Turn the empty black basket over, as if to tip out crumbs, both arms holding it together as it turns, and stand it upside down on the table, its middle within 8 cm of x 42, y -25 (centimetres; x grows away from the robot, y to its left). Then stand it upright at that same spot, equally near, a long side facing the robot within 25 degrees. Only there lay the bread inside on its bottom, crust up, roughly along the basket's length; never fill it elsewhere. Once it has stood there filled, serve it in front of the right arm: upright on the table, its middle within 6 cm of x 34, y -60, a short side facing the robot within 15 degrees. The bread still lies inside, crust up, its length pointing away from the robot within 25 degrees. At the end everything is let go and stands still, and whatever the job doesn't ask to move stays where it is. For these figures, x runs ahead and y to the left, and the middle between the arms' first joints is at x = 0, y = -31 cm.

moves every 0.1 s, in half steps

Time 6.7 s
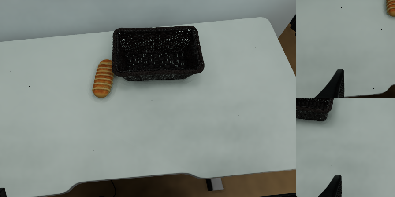C562 R578594276493565576599493515100 L433594257494565576600508501100

R496510522498496498500 L506510523496504498500
R491518545496494496500 L509520545494506495500
R487528567497492494500 L515530568493508491500
R484530577497490492500 L520534579493510489500
R484530577499490492500 L522534581493512489500
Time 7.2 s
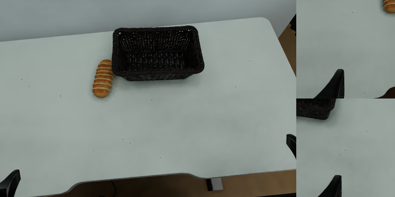C562 R575599286491568573598492520100 L434600267499570571600504497100

R482532575501488492500 L524534579495510489500
R480532572503490490500 L526536579497508490500
R480534572503488490500 L524538581497506492500
R486522555503492492500 L520528560499504492500
R485522551505494492500 L522528559501504492495
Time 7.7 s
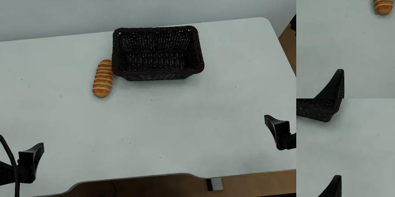C562 R571605299489569572596487527100 L438608281507573568600499492099

R482528552503492492500 L525536563499504492495
R478536558503490492500 L529542571499506494500
R483524546505492494500 L522530555501504494500
R481524546504490496500 L524530555503502494500
R479530548504488496500 L528538559
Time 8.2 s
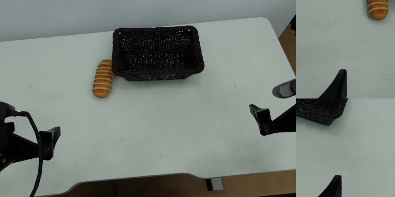C562 R568611308488569572593483532100 L443615292511575566599495489096

R478538554502486496500 L531546568502502496500
R484526540504488496500 L523534553
R483528542504486498500 L525534553
R483534546502482498500 L528540557
R478540554502480502500 L533544568506500499500
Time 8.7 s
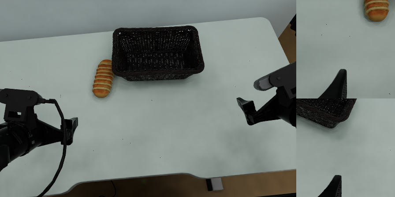C562 R564620317483569570590481540100 L448627302513577563599494487096

R477528542504482502500 L526528555508498501500
R477522548505480507500 L524526557510496501495
R480526556507478507500 L528534561510496501495
R477534562507472509500 L533544570510496501500
R481522548505478507500 L526530555510496501500
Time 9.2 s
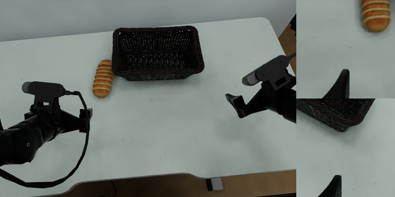C562 R561628326471568567584485552100 L453636312511575565599497487091

R481522544507476509500 L525530553510494499500
R483528544507474511500 L528538557512494501500
R483536548509472513500 L533548564514494501500
R486522537507478509500 L525532551512494499500
R486522535509478511500 L523532551512492499500
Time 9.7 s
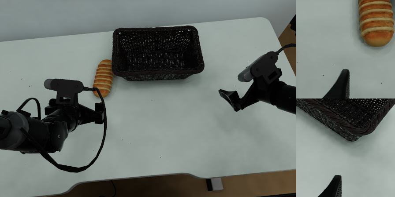C562 R558634334457564563576489564100 L458645322508572569599500489091

R486528539509476513500 L526540555512492499500
R485536543510472515500 L532548562514492501500
R485544549514466520500 L525548565512494501495
R483550550516464522500 L519544564510494499495
R486532535512472515500 L511528545508496499500
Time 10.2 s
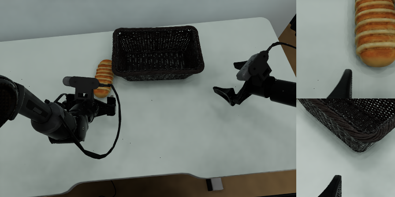C562 R556644344438555556564493577100 L463656333505568573600502492087

R485528529512476515500 L505512527506496499500
R485528527512478515500 L501500514
R485530529510478515500 L499496510
R490522521509484511500 L499496510
R486514517505490509500 L499496508
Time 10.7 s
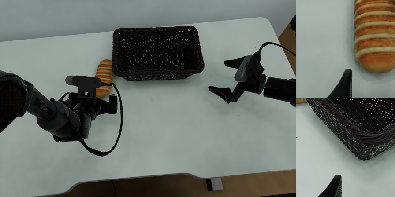C562 R553650349427546550553492584100 L463657334504567574600502493087

R485510512503494506500 L499498508
R483508512503496506500 L500498504
R483508510502496504500
R481506510502496504500
R483506512
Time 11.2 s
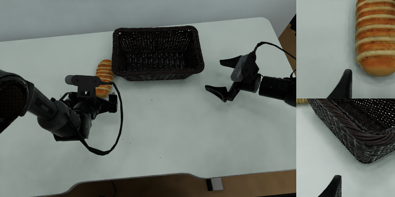C562 R551652351425544549551492586100 L463657335504566575600502494087

R485506512
R489504509502500504500
R493502507
R495500506
R498498504
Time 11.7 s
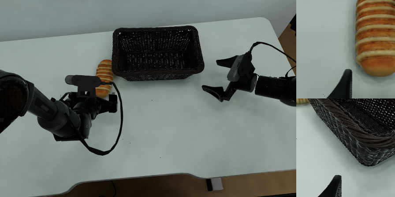C562 R549654352424544548550492586100 L463657335504566575600502494087

R498496504
R498498504
R500498504
hold
hold
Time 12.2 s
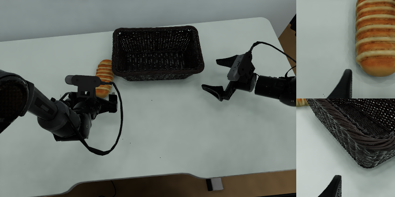C562 R549653352424543549550492586100 L463657335504566575600502494087

hold
hold
L498504518500504500500
L498508538500508500500
L494518558500510500500
L491530565498512502500
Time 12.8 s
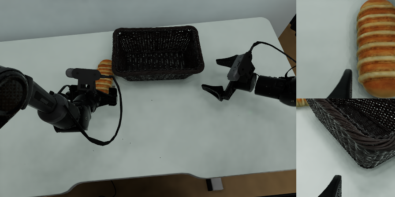C562 R549653352424543549550492586100 L462657343506564576600501491087

L498544558496508502500
L505550549496506502500
L508548537
L507542531
L502528516496502502494
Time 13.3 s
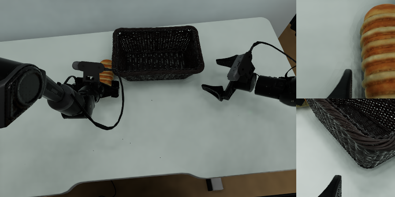C562 R549653352424543549550492586100 L463665353507564576599501490085

L501516506496502502494
L498510498496502502489
L498508496496502502489
L498508496496502502489
L498508496496502502489
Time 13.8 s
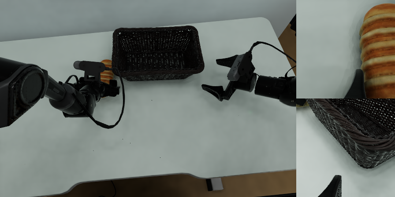C562 R549653352424543549550492586100 L463666354508565576599500490066

L498508496496502502489
L500506496498502502489
L500504496498502502489
L500504498500502500489
L500502498500502500489
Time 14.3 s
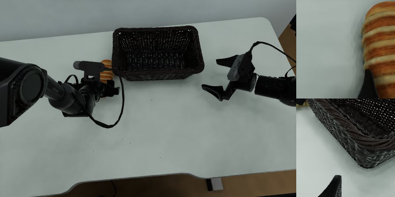C562 R549653352424543549550492586100 L463667354508565575599501489055

L500502498500500500494
L498502498500500500494
L482482496500502500494
L465464492500504500505
L441462490500508500500
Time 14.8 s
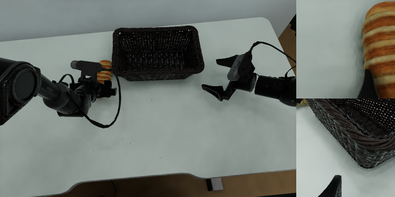C562 R549653352424543549550492586100 L460665352509566574599502486055

L424464494500512500500
L436470499502512498500
L436476497502516498500
L432480495502518498500
L442482496502516500500
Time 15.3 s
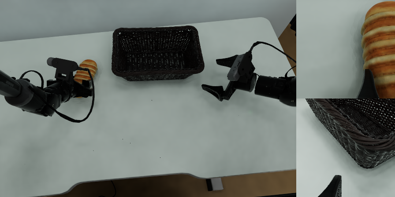C562 R549653352424543549550492586100 L444663351517567572597501476055

L438486495504516500500
L438488493504516498500
L442488496504516498500
L450490499506514497500
L463492504506512497500
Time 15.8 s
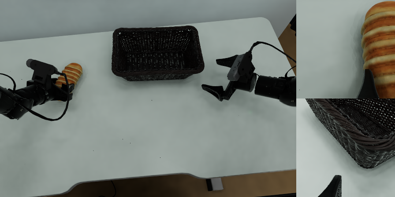C562 R549653352424543549550492586100 L431663348523568570594502467055

L473496505506510497500
L479498506506508497500
L485496506506506497500
L493498507504504496500
L499500510
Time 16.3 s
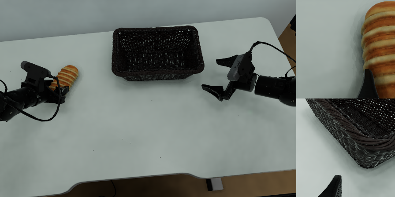C562 R549653352424543549550492586100 L427666347527568568592501462055

L503502510504500496500
L503504510506500497500
L501504508
L501502508
L501500506
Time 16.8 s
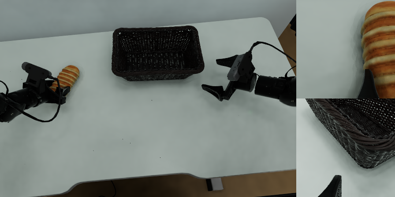C562 R549653352424543549550492586100 L427667348528566569592501461055

L499498506
L499498506
L499498506
L500498504
hold
hold
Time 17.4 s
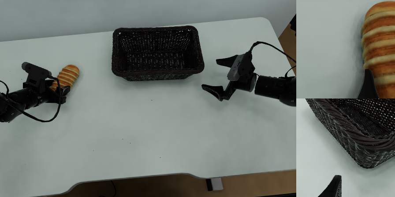C562 R549653352424543549550492586100 L427667348528566570592501462055

hold
L500498502500498500528
L500498502500500500528
L500500500500500500517
hold
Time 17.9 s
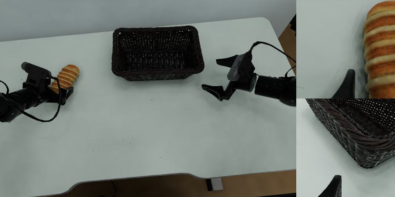C562 R549653352424543549550492586100 L427667348528565570593501463082

hold
hold
hold
L497476492500500500518
L494454483500500500518
L501428472502504500508
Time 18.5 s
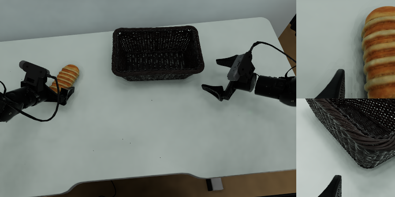C562 R549653352424543549550492586100 L426663348528565571593501462099

L508414467504508496500
L537436476509520493500
L562460486515530490500
L581480495520536486500
L591488500524538484500
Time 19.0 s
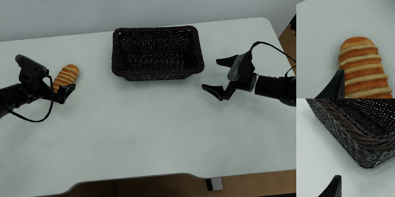C562 R549653352424543549550492586100 L434652345542556571586501449099

L597500500524540484500
L598500504526540487500
L598500506528538487500
L598500506528538487500
L570498503521526490500
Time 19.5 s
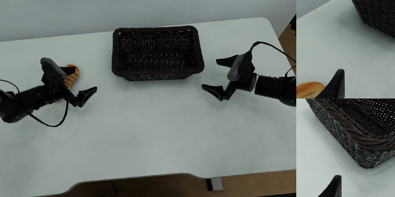C562 R549653352424543549550492586100 L452654346564540566571503429099

L562498505517522490500
L558498506515520492500
L558498506515520492500
L552498504513518493500
L542500504509512495500
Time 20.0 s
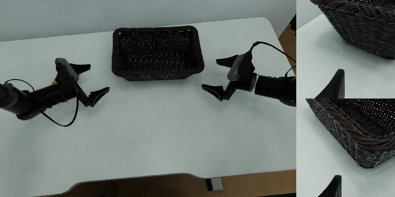C562 R549653352424543549550492586100 L461655348573531561562507422099

L533500508506508497500
L527500509504504496500
L525498509
L521498510
L521498510
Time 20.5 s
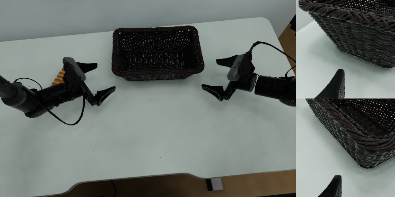C562 R549653352424543549550492586100 L466656350574529560560508421099

L519500510502502498500
L515500508
L510500505
L506500501
L504500500
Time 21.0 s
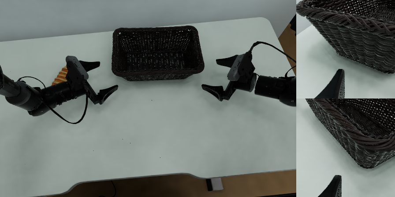C562 R549653352424543549550492586100 L468656351575529560560509420099

L504500500
L504500500
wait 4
R480502514 L513502505
R463504528 L525506513
R448510539 L538510522
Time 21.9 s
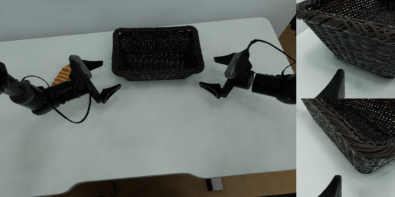C562 R546653355424542549551492586100 L471656352575528559560509420099

R446516536 L541512527
R463516524 L528510521
R470516519496504500500 L524510521
R474516517 L522510520
R474516515 L524508519
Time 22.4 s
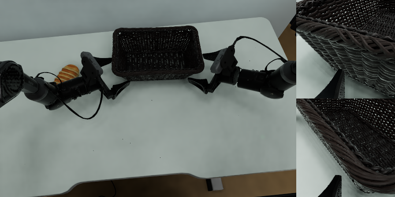C562 R538656360424542549551492585100 L477658357575528559559509420099

R479512512 L519506514
R481508504498498498495 L515504508500500500495
R482504500500496500495 L514502501500502498495
R482502498500496500495 L516500500500504498500
R478502496500494500500 L516498498
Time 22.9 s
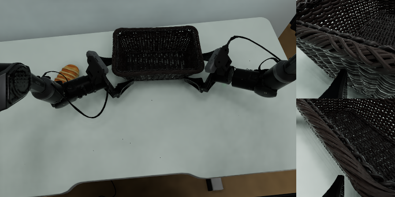C562 R535657361423542549550492586094 L481659358576528559559509420095

R476500495500494500500 L518496498502506500500
R478498496 L519496496502506500500
R481498494 L517496496
R483500492500494500500 L517496494502506500500
R483500492500494500495 L517496494502506500495
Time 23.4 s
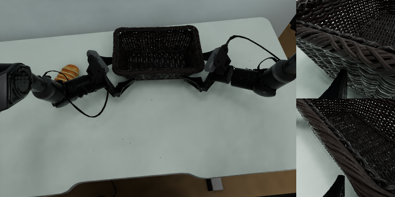C562 R535657362423542549551493586093 L481659359576527559559508420094

R483500492500494500495 L517496494502506500495
R483500492500494500495 L517496492502506500495
R483500490502494500495 L515496492502506500495
R483500490502494500495 L515498492502506500495
R483498490502494500495 L515498492502506500495
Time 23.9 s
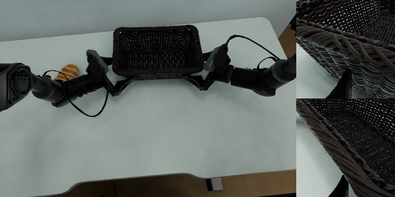C562 R535657362424542549552494585085 L480659359575528559560508420087

R485498490502494500495 L515496492502506500495
R485498490502494500500 L515496494502506500495
R487496491502494500500 L513496493
R487494491502494500500 L513496493
R489496493502494500500 L513496493500504498508
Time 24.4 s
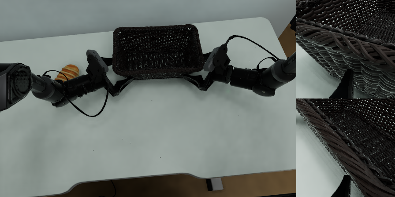C562 R535657362424543549551494585082 L480659359575528559560508420084

R489496493502494500500 L513496493
R489496493 L513496493
R489494493 L513496495
R489496493 L513496495
R489496493 L513496493
R487494493 L513496493
R489494493 L513496493
R489496493 L513496493
R489496493 L513496493
R489496493 L513496495
R489494493 L513496495
R489494493 L513496493
R489496493 L513496493
R489496493 L513496493
R486478484495494508500 L514480485497504494500
R482464476489494513500 L514464477489504489500
R478440465480496520500 L514442467480504478500
R474420457473496525500 L514420463475504471500
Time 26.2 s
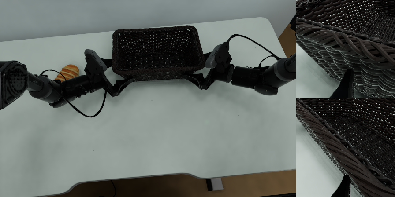C562 R534653360422543547553504585082 L480656356576529558561497421084

R470404461471498531500 L511404469473500467500
R467396466470502535500 L511392477474498463500
R465394474470506537500 L512390485474494461500
R462394480470506537500 L509392489474490461500
R459400488470510537500 L511398495474488461500
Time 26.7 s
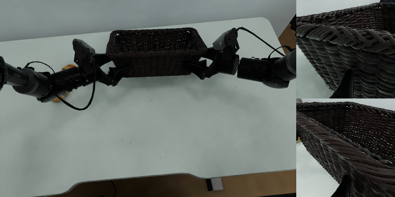C562 R532638358419539545557532575082 L479639354577525559564467430084

R458402494470512537500 L510404499474484463500
R458406500472516537500 L512410505476482465500
R457410505472518535500 L513416507475480467500
R459416512474522533500 L515426510475476469500
R460422518475524531500 L515430510475474469500
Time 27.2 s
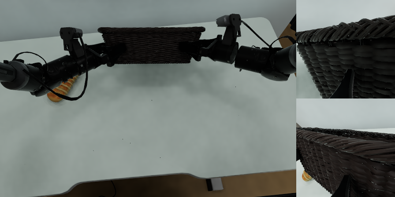C562 R527625361421534551560557555082 L477625358569523569567444452084

R462428518475528527500 L515436512475472473500
R464434518475530526500 L515438514477470473500
R464440518478530522500 L515440514478470478500
R464446516478532520500 L514442516480468480500
R464454514478532518500 L511448513480466482500
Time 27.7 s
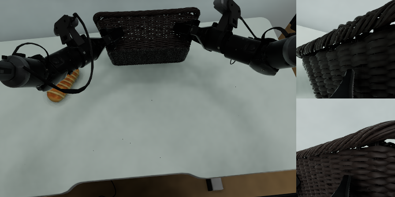C562 R524618366433539563566570528082 L475620362551533579571431483083

R464456514478534514500 L511452511478466484500
R465458510479534512500 L509456507477466486500
R463456510479534510500 L509458507477466488500
R465454508479532510500 L507458507477468489500
R465454506477532510500 L506456505475470489500
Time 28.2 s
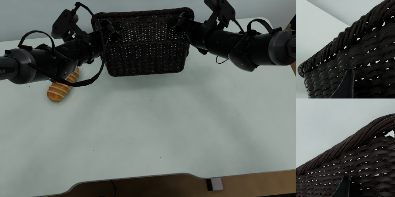C562 R521619367451555568572569497082 L473620362531552580571432517083

R464458502475530509500 L504462498473472489500
R462462498473528509500 L503468494471474489500
R463470492471526509500 L503476490469478489500
R463474488471524511500 L503480488465480488500
R461480484469522511500 L502490484463482486500
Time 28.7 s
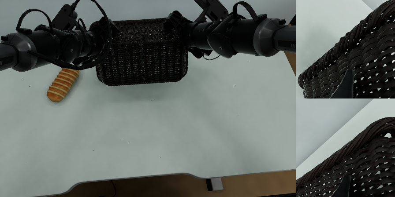C562 R519621364468573560575558469082 L470622359519573566570443543083

R458486483465518510500 L500496482459484486500
R456498481463516512500 L498508480458486483500
R454506479461514512500 L498518478456486483500
R456518477459514512500 L501532476454488483500
R456526475457514511500 L501540474452488483500
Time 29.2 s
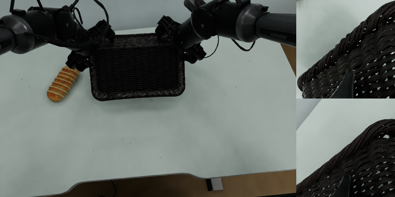C562 R515628359475589539576543451082 L467627354516589543568458560083

R456534475455514511500 L501546476450490483500
R456538475453514511500 L501552476448490480500
R456546477453514511500 L503562476448490480500
R458552477451514511500 L503568476448488480500
R462552480454514513500 L508566479452488481500
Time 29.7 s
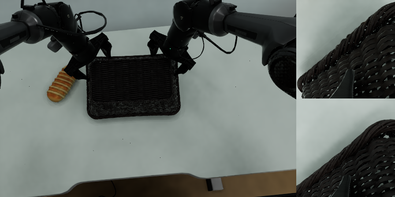C562 R511643354480598510577522440082 L463642351517598512568479571083

R466548482458514514500 L512560479456488481500
R469538487464514514500 L514548481462488482500
R469528489468516513500 L516540484468488482500
R471518491472516513500 L518530484472488483500
R473512491476516514500 L518524484474488483500
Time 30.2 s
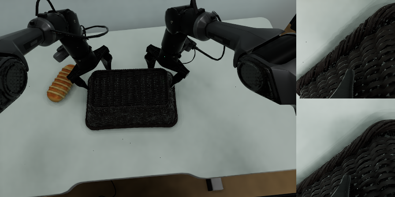C562 R510656351483598490577507437082 L461655349518598493568493573083

R474496495482516514500 L520510484480486484500
R476484497488516515500 L522498486484486484500
R489476507493516513518 L509490491487486487517
R499476512495516512518 L498488496489486489517
R508478515495516510509 L488490495489486491508
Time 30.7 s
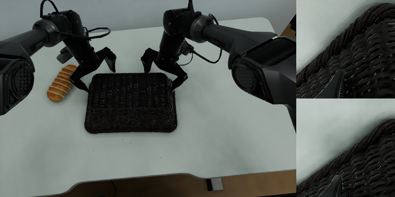C562 R508658350482597486577505436099 L463657349519598490568494573099

R514480518495514508500 L483494492489486493500
R520482518495514506500 L477496493489486493500
R524482519493514505500 L471496493488486495500
R530486519494514503500 L464496494488486495500
R537490516492514501500 L459498492488486495500
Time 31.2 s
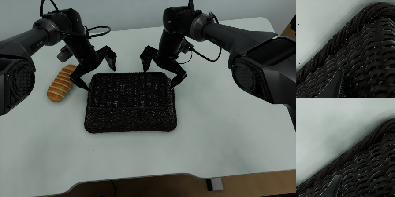C562 R507657351480597488576507436099 L463656350520598490568494573100

R543494515492514499500 L455502491488488497500
R545496515492514499500 L455502491488488497500
R543496513490514501500 L457502491488488497500
R541496510490514501500 L459500490488488497500
R539496510490512499500 L461500490488488497500
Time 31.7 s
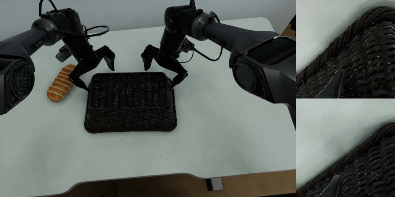C562 R508657352480597488576508435099 L462657350519598490568494573100

R535494508490512501500 L463500488488488497500
R536494506490512501500 L463500488490488497500
R530496505492510501500 L463500488490488497500
R516496502496508502500 L471500489490490497500
R504496498 L483500490492492497500
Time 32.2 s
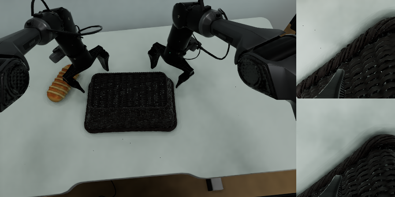C562 R513657354480597486573505432099 L457656350520597488565496576100

R498498496 L497500494496496498500
R498498496 L504500496
L504500496
L504500500
L504498502
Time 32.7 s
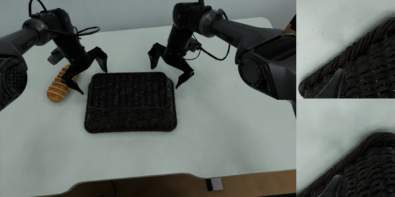C562 R513656353480597485573505432099 L456657348521597486564497577100

L502498504
L502498504
L502498504
L502498502
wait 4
R498504496504506500500 L500502500504496498500
R499506492506514503500 L500504498508492497500
R499510488512524505500 L500508496513488495500
R500512484515530508500 L499510494517484494500
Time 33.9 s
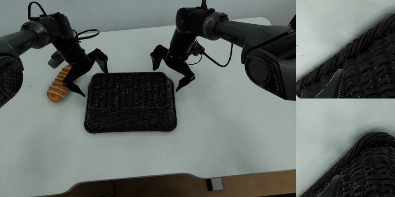C562 R515657351478597490566508425099 L457658347523597491560493580100

R494508483517528510500 L503508492517482492500
R488502485517526510500 L509506493515484492500
R470490495513516511495 L522498498509490493495
R457484503507506511495 L532492501503496492495
R467486507503502508500 L524492501501500494500
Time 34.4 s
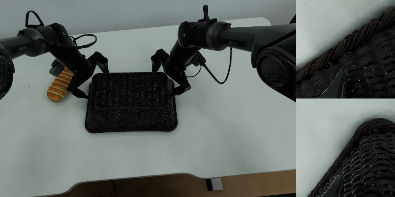C562 R512657347472596500556517418095 L460658346527596499553486584096

R479490506 L516494500
R479490506502500504495 L516494502500502496495
R481492506502500504495 L516494502500500496495
R479492508504500504495 L518494502500500496495
R479490508504500504495 L518494502500500496495
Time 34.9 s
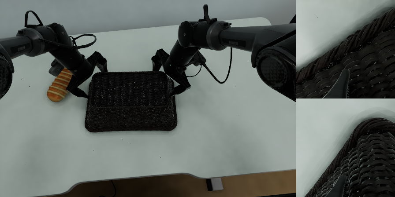C562 R512657347472596500556516419089 L459658346527596500553485584090

R479492508504500504495 L518494502500500496495
R481492506504502504495 L518496500500500496495
R481492504504502504495 L518496500500500496495
R481492504502502504495 L518496498498500498495
R482492502 L518496498498500498495
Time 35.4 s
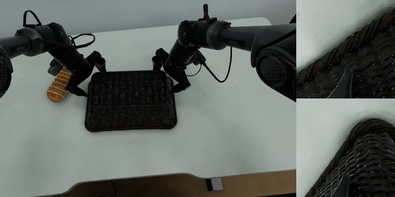C562 R512657348472596500556516419083 L459658346527596500553485584085

R482492502 L520496498498500496495
R482494500 L521498496498500496508
R482494500 L521498496
R482492500 L521498496
R485480508510502505500 L524484505506500497500
R490468517517502506500 L529470511514500498500
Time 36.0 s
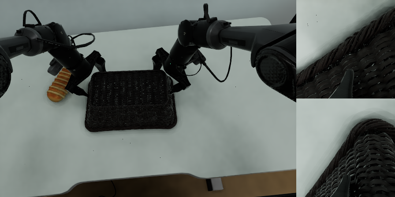C562 R512657348472596501556517419082 L458657347527596502553484583084

R495448530530502505500 L534450522524500499500
R500432538538500506500 L539436528532500499500
R502426542542500506500 L543430531536500500500
R503424543544500507500 L543430531536500500500
R500434536538500506500 L540440524532500499500
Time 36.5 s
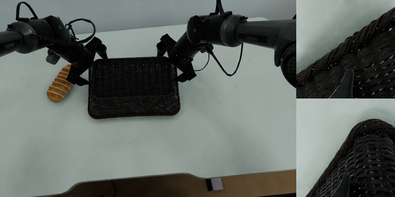C562 R515645355470593523556536425082 L461645353525594523552467578084

R497442530534500506500 L538448518526502499500
R490460517524500505500 L533466510516502498500
R487474509516500504500 L530482501508502497500
R484482502508500503500 L527492495
R484486500506500505500 L525496495
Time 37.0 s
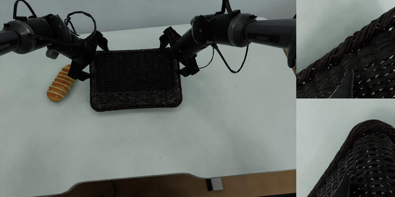C562 R516641358470590532556544429082 L463641355524591532552460575084

R482486500506500505500 L525494495
R482486500506500505500 L525494495
R482486498506500505500 L525494495
R482486498506500505500 L525494495
R482486500506500505500 L525494495
R482486500506500505500 L525494495
R482486500506500505500 L525494497
R482486500506500505500 L525494497
R482486500506500505500 L525494495
R487472507514498503500 L528480503510504499500
R490458515524498505500 L531466509518504502500
R497440526536498506500 L534446520530502503500
R500428534546498507500 L537432526540500504500
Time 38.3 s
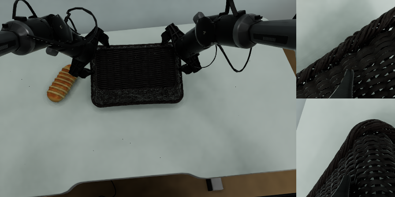C562 R518636360469586540556551434082 L464636357523588541552453571084

R502422542551496508500 L539426530546500505500
R499422544555494508500 L539426532550500505500
R498426542555490510500 L537430532552502504500
R494428540553486510500 L535434532554504504500
R490434533553480512500 L533438530554508502500
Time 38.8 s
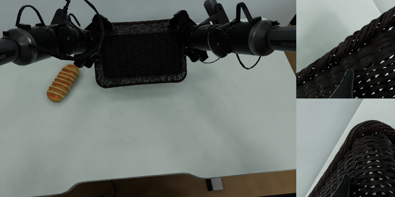C562 R521625369465568564555571455082 L468624363519571567553434554084

R487436527551476513500 L531440529556512502500
R484440520551470513500 L527442525554518500500
R482440514549464511500 L526442523554524500500
R479442508547460511500 L522442516552532500500
R478450498545456509500 L519444512552536502500
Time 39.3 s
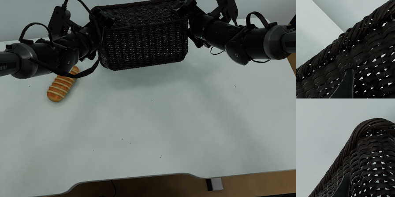C562 R522614375449543575552584487082 L470616367527547584556421526084

R479466486540452504500 L515452506548538501500
R480476476538450500500 L516460500546542503500
R481486468535450496500 L517470490542544504500
R482492462535450494500 L516478482539548508500
R480498458535450490500 L517486476537548512500
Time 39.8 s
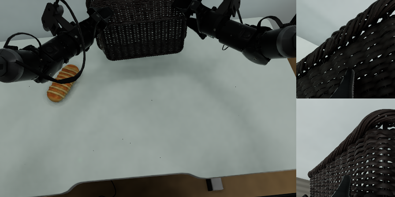C562 R522609374430525567550584521081 L470610367546526585559420493083

R480498458536450488500 L517492472537550514500
R478502457538450484500 L518500468534548518500
R479506455538450484500 L518504464536548520500
R479516452538452480500 L518508464538548524500
R479524448538454480500 L518512464537548526500
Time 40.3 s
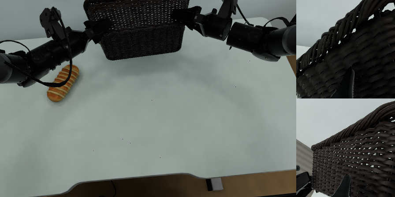C562 R521611370417521552549571551081 L469613363563518575562430464083

R480532446539456476500 L516522461537544528500
R480538446541458476500 L516528460537542530500
R481546448541460474500 L515538457537540532500
R483552448541462474500 L512544459537538534500
R485560448543464472500 L513552457538536536500
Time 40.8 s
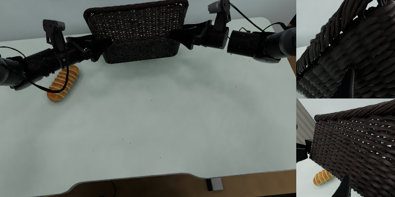C562 R519619365412525540547547574081 L468622358573520565566453441083

R487564448543468472500 L513556455538532538500
R489568449545472473500 L511562455538528538500
R490574447545474471500 L511566453538524538500
R489584436543476470500 L512574445536522540514
R487590432542480468500 L512578441534518542500
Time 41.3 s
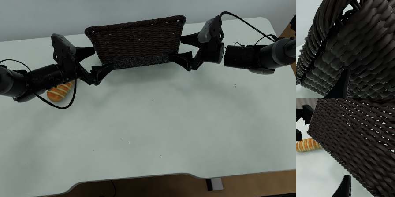C562 R519633360413532538544514589081 L467636351574528562567486427093

R488566442528484479500 L511554455525516529495
R488562438524486478511 L513552451521512526500
R487564430524488478511 L516556441519512528504
R486564426524488478505 L519556438519512528506
R488570420525490474508 L515560433519510532509
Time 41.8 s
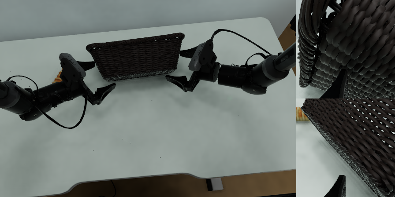C562 R519644353418538543544492590094 L467646344568534565566510426095

R489572414525492471508 L512566427516506536506
R488560420521490476500 L511564433509504531500
R492564427517494474500 L507566438505500533500
R494568429513498471500 L504568442503496532500
R495556437509498475500 L503556452501498524500
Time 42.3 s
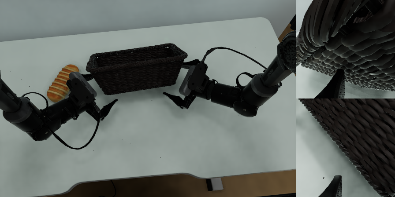C562 R518653345427543553544471585099 L467655337555543572566530431100

R498550443506496479500 L500548458502500522500
R501544452506498479500 L498542460500500520500
R500528462506496485500 L501526472502502514500
R501514468505494492500 L504512482503506508500
R511508475502494496500 L496506485502504504500
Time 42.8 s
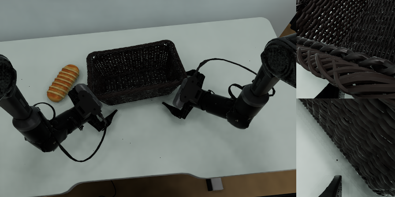C562 R517659341433549556543464583099 L466661332548550573565536433100

R519508476500496496500 L488506485
R524510478 L484506482500502502500
R520508478 L485504486
R524508482498498498500 L483504486
R524510480496498498500 L481502488500502500500
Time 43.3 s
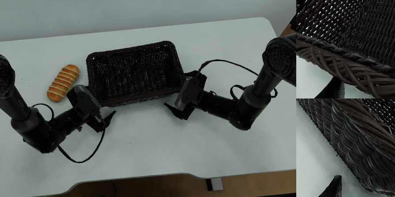C562 R519659341434549557543464582099 L465662331547550573565537433100

R526510479496500496500 L477504488500500500500
R529512477494500495500 L475506485498500502500
R526510479494498495500 L481504486
R522508482 L487502487
R518508482 L491502489
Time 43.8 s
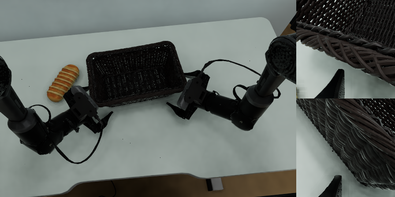C562 R521659341435549558545464582099 L462662331545551573566537434100

R514508479 L493502489
R514508477496496496500 L493500489
R514508477496496496500 L493502489
R510508481 L495500491
R505504490 L498498496
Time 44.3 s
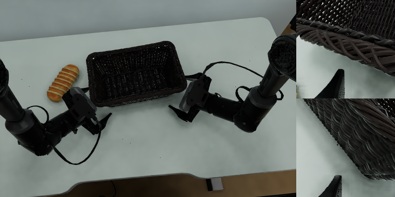C562 R523660339435551556543464583099 L462662330546551573565537433100

R502502496
hold
hold
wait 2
R517486488 L486488484
R535474476 L471474467
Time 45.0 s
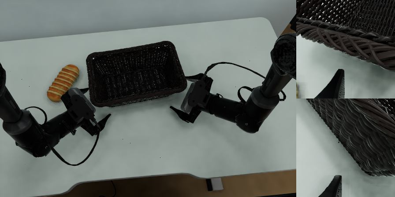C562 R525660337435552555542464583099 L460661328546551572565536433100

R550460465498498496500 L456462461496498502500
R554452462499496492500 L448458462491494505500
R541460470499496492500 L457468473491494505500
R527474477498494482500 L456488497481486510500
R518482484497492472500 L454498519474478513500
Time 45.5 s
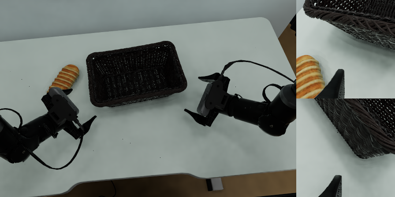C562 R534651332438557554538462584099 L451654323540557572566536434100

R513488489498490464500 L450504537468470517500
R509492491496490461500 L451506547466466516500
R503496490496490461496 L454504553466464516500
R505496492496492461500 L458502554466464515500
R504494496498492462495 L460500552466464513500
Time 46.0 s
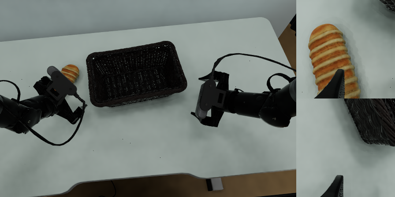C562 R535649328451573548519456588096 L442654332518575564574532441100

R504490502498494462495 L464496553465462510500
R503484506500494460495 L466492551463464506500
R503482506498494460495 L469488549462466502500
R503480506498494460495 L469486545458472496495
R504480504498494462495 L474492535459474492495
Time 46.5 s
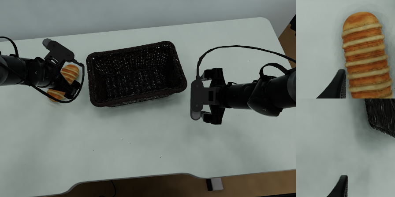C562 R537646327471585544499454589087 L435650345502588547585524453096

R502484504499496472495 L486500519467484490500
R502486504498496478495 L485502512471486489500
R498486504498496480495 L485502512473488489500
R498484504498498482495 L487500513477490489500
R495484506499498486495 L491498509479492490500
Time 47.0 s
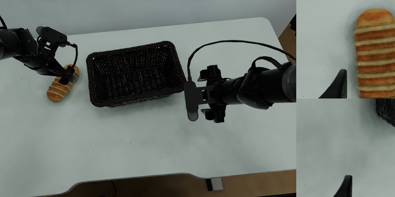C562 R538644327484589542487456589078 L431649350503595532590511457095

R495486506499500490495 L496500504485494492500
R493488505499500492495 L498500504485494492495
R493488505499500492495 L497500506487494491495
R493486505499500490495 L497500508485494490500
R494486503499498490495 L495498506485494490500
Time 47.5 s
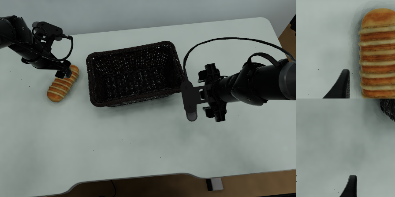C562 R538643326491591540482459589069 L429648352506597525592505460091

R493488505501500494495 L500500502489496493500
R493490505500500498495 L504502498492498495500
R493492507502502500495 L506504497494498495500
R491492507502502500495 L506504497494498495500
R491492507502502502495 L506504497494498495500
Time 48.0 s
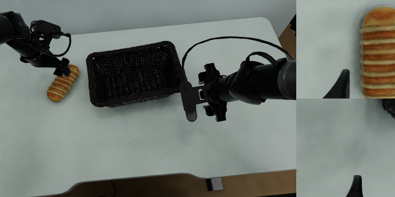C562 R539642326493591540481459589061 L428647352507597523592503461091

R491492507502502502495 L506502499
R493494507502502502495 L506502499
R496496504
hold
hold
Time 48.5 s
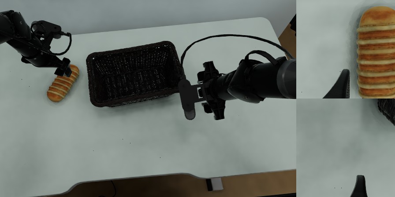C562 R538641327492591541481459589056 L429648352508597521592500462091

hold
hold
L498526502500498500500
L496552504500494500500
L496576504
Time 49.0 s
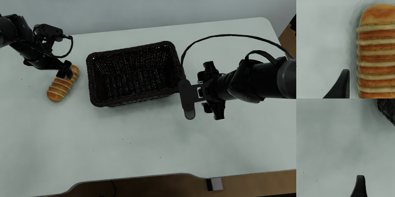C562 R538641327492591541482459589056 L429652352508598520593500462091

L495586506
L496568504
L498560502
L498556502
L498540502504500500494
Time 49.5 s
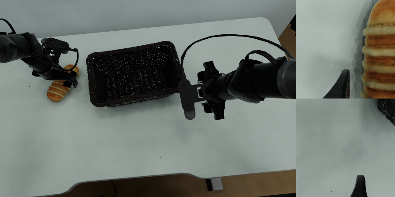C562 R538641327492591541482459589056 L429666352508598520593499464089

L498522500502500500494
L498508500502500502489
L498502500502500502489
L498502500502500500489
L496502500502500502489
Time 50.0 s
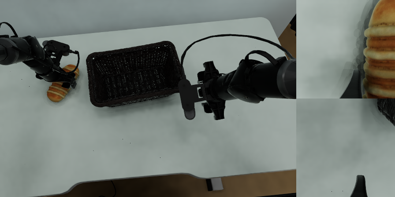C562 R538641327492591541482459589056 L429668352508598521593500464070

L498502500502500502489
L498500500500500500489
L498500498500500500489
L498500498500500500489
L500500498500500500489
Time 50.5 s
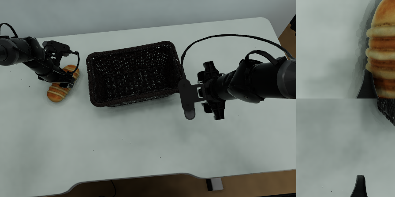C562 R538641327492591541482459589056 L429668352508597521593500464055

L500498500500500500489
L500498500500500500494
L500498500500500500494
L500474498500500500494
L500448498500502500505
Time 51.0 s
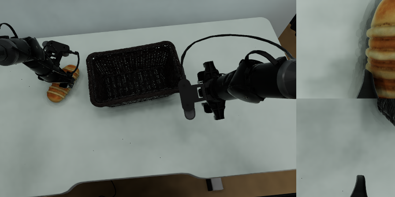C562 R538641327492591541482459589056 L429667352508597521593500464055

L508412499500510500500
L514384501502518498500
L530372499502530498500
L542366500502538498500
L570386503502544498500
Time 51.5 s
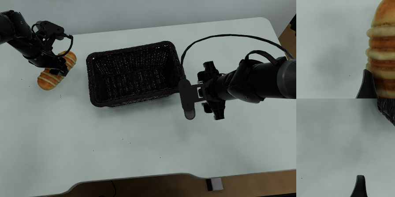C562 R538641327492591541482459589056 L431645352511597520587500450055

L592408504502546496500
L602440501500544498500
L602460501500542498500
L588470503500534498500
L586476503500534500500
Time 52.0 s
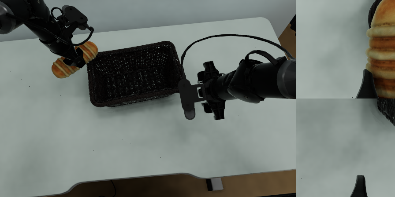C562 R538641327492591541482459589056 L449635352517597517569500428055

L588484501498534500500
L585492497498532500500
L587496495498532502500
L589496495500534502500
L587496497500532502500
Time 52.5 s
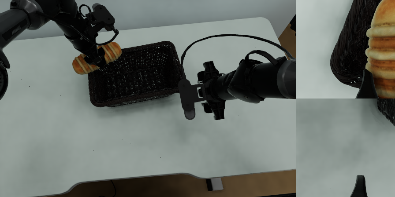C562 R538641327492591541482459589056 L465634352520597512552500415055

L587502495500534502500
L587506493500534502500
L583508493500534502500
L577520492500532502500
L567528493500528502500
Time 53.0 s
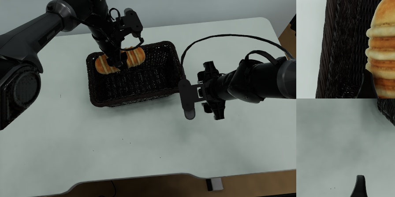C562 R538641327492591541482459589056 L481637351522597508533500405055

L557532494500522500500
L547528495500518500500
L534516498502514500500
L526514501502510500500
L520514502502506500500
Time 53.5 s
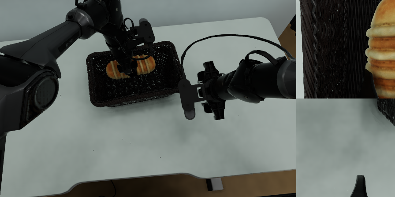C562 R538641327492591541482458589056 L488643350522597505523499403055

L516516502
L514516501
L514516503502504498500
L514516503
L514518501
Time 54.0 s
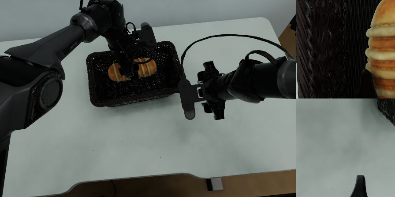C562 R538641327492591541482458589056 L488646350522598504522499403055

L512514501
L512506501
L512502501
L512500499
L512500499
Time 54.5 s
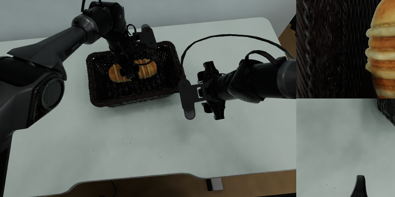C562 R538641327492591541482458589056 L489647350522598504522499402055

L510500499
L508500501
L504500500
hold
L502496502
L500496502
hold
L500524502502502500500
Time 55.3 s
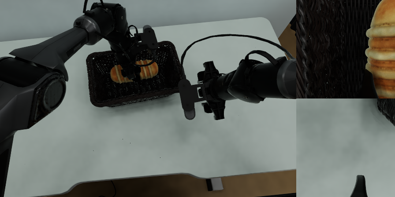C562 R538641327492591541482458589056 L490648350522597505521500402055

L502552504
L500576502
L498590496
L497580494
L494566495
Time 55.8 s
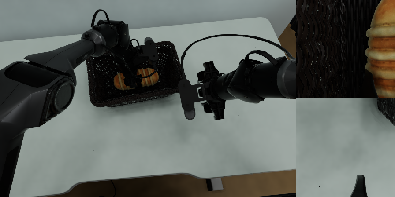C562 R538641327492591541482458589056 L490661350522597505520501402055

L494538495
L494520497
L494508495498498500527
L494506495498498500527
L492506495498500502516
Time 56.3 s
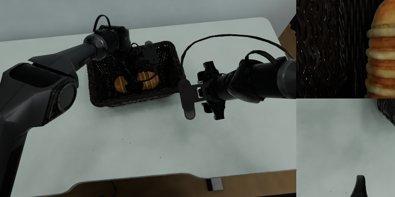C562 R538641327492591541482458589056 L491664350523597506520501402081

L492506495
L492506497
L492506497
L494504497
L494478495
L496452496
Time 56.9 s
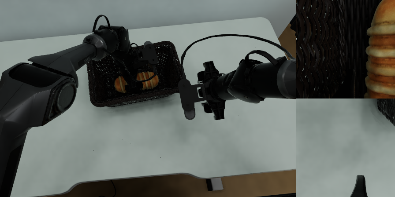C562 R538641327492591541482458589056 L490664350523597505520501402082

L498424498
L500404500
L502400500
R482500500 L485404504502494500500
R464500500 L469408507500490500500
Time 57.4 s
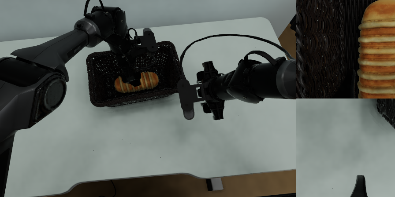C562 R536641327492591541482458589056 L489649349522597504520500402082

R456500501498500500500 L461416510500488500500
R448504500 L440432514500484500500
R440508498496500496500 L426446516500482502500
R432508497 L416454515500480502500
R452508497 L439470508500484502500
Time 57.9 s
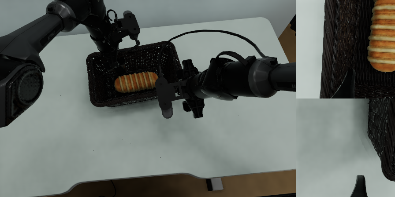C562 R523640327491591541481458588056 L476638352521597506530499405082

R450508497 L439476506500484502500
R442510496 L431476505500482502500
R430508495496502498500 L421474508500480502500
R448508494 L439476508502484500500
R450508495 L437476507502484500500
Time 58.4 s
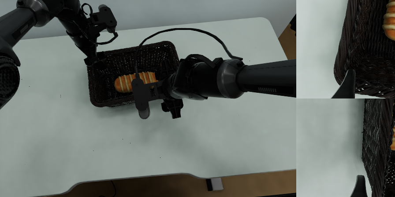C562 R510640327490591541480458588056 L463635353520598507540499409082

R450510495 L439478506502484502500
R450508495 L443478506502484500500
R456508493 L449480505502486500500
R472508495 L463482504502488500500
R478510496 L472484503502490500500
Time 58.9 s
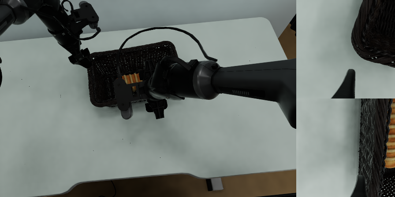C562 R500640327491591541480458589056 L452634354519598509548499412082

R480510496 L475484503502492500500
R482508496500502498500 L477484504504492500500
R485508494 L480484502504492500500
R487508495 L479484504502492500500
R488508499 L481484506504494500500
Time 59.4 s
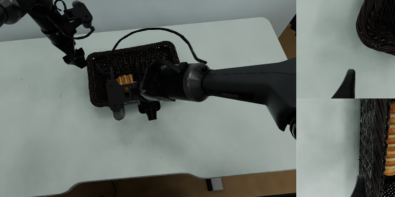C562 R496640326490591541482458589056 L449633353518598509551498414082

R488508501 L481484506504494500500
R490508501 L485484506504494500500
R496508500 L491486505
R502508500 L496486504
R504508498 L498488504
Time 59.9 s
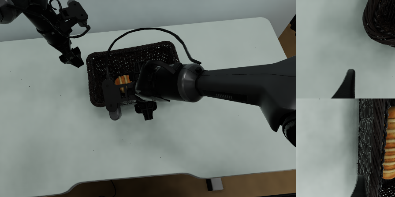C562 R494640326491591541481458589056 L446632354518598510553499415082

R504508500 L498488504
R504508500 L498490504
R502506500 L498494502
R502504500
hold
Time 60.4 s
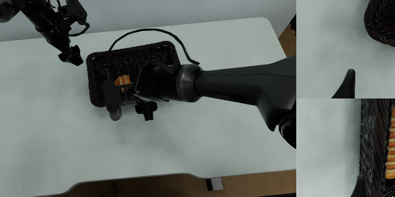C562 R494641326492591541481458589056 L446631354518598511554500416082

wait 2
R499522508
R496542518
R493560527
R490568535
R490562537
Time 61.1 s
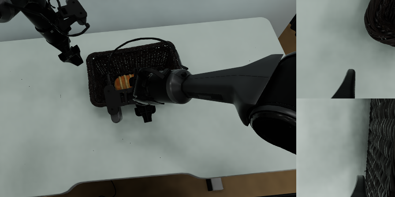C562 R494651329494591540480459589056 L446631354518598511554500416082

R490554535
R493530523502498504460
R494510515502498504460
R495498510502498504460
R495496508502498504479
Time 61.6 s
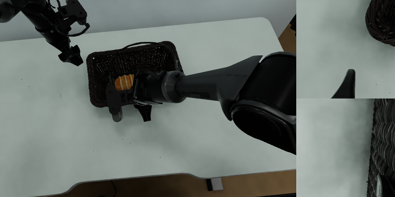C562 R493657332493591540480459589014 L446631354518598511554500416082

R497498506502498502487
R497498506502498502487
R497498506502498502487
R502478504500504502490
R506460503500508502490
R524456503498522502490
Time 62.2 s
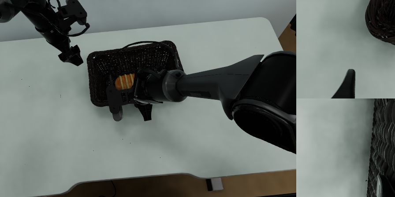C562 R494656332494591540481460590014 L446631354518598511554500416082

R540454506500536502490
R554462506500546502490
R562470503498552502490
R566474503498552500490
R566474503500550500490
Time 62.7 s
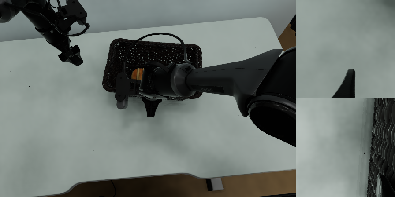C562 R503652333505592539510461592014 L446631354518598511554500416082

R566476503500550498490
R566478501500550498490
R568482501500552498490
R570482499502552498490
R573484498502552496490
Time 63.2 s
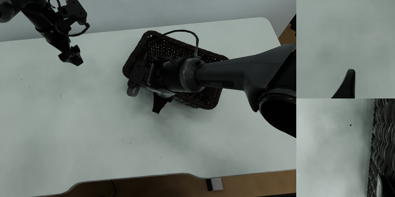C562 R514651334516592535541461583014 L446631354518598511554500416082

R573486496500552496490
R573488496500552496490
R573488496500552496490
R573490492500552496490
R574492488498554496490
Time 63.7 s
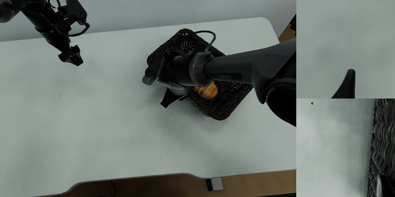C562 R527651335528592528566461565014 L446631354518598511554500416082

R574494486498554496490
R574496486498554496490
R574498484499554494490
R574500484499554494490
R574502482497554494490
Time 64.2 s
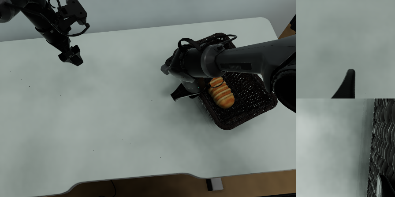C562 R538652335535592518584461537014 L446631354518598511554500416082

R575508478497552494490
R569512475495548491490
R563512475495544491490
R549516477495534491490
R539518478495526493490
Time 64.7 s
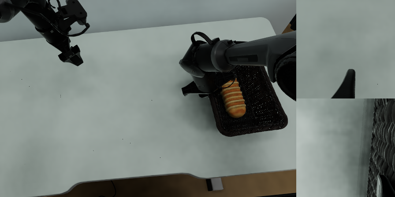C562 R548655335538592508591461512014 L446631354518598511554500416082

R526518479493514493490
R516516482495506493490
R512512483495504493490
R512510481495504493490
R512510483495504493540
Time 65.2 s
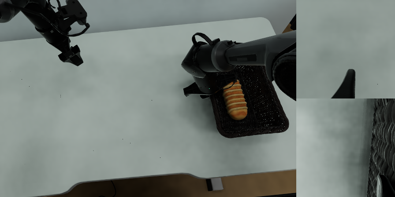C562 R549656334539592506591460510018 L446631354518598511554500416082

R512510483495504493540
R510508483494504495532
R510502485496502496512
R507502487
R507502487
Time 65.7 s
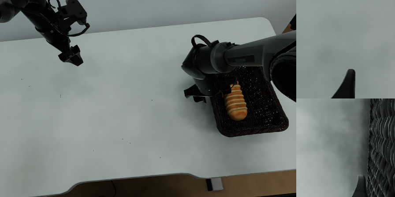C562 R550657333540591505591460509054 L446631354518598511554500416082

R505500490
R505500494
R492476497
R478452498
R462420498
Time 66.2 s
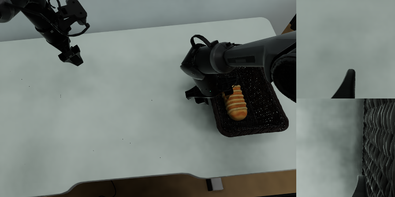C562 R551654331543590503590457509054 L446631354518598511554500416082

R447398502
R445400504
R452410501
R468442501
R482466502
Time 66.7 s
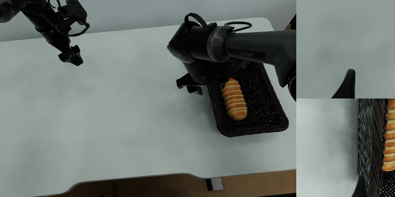C562 R543639331543590503589456510054 L446631354518598511554500416082

R488484503
R489488505
R487488507501500506500
R487488507501500506500
R491490507
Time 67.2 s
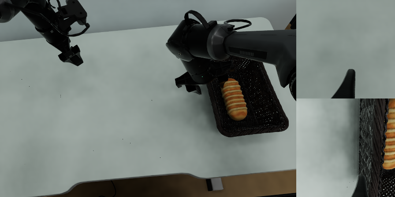C562 R542637331542591503590458510054 L446631354518598511554500416082

R496494504
hold
hold
hold
hold
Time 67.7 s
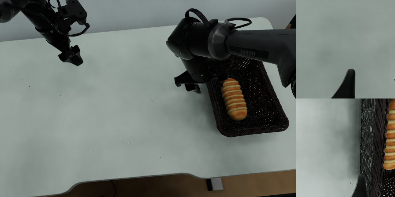C562 R541637331541591504590458510054 L446631354518598511554500416082

hold
hold
hold
hold
hold
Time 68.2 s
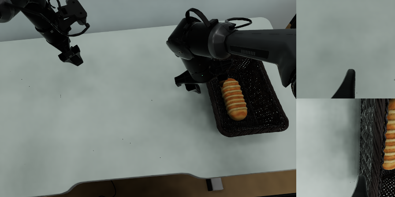C562 R541637331541591504590458510054 L446631354518598511554500416082

hold
hold
hold
hold
hold
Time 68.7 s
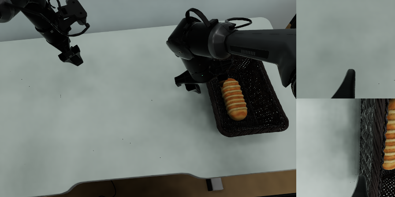C562 R541637331541591503590458510054 L446631354518598511554500416082

done
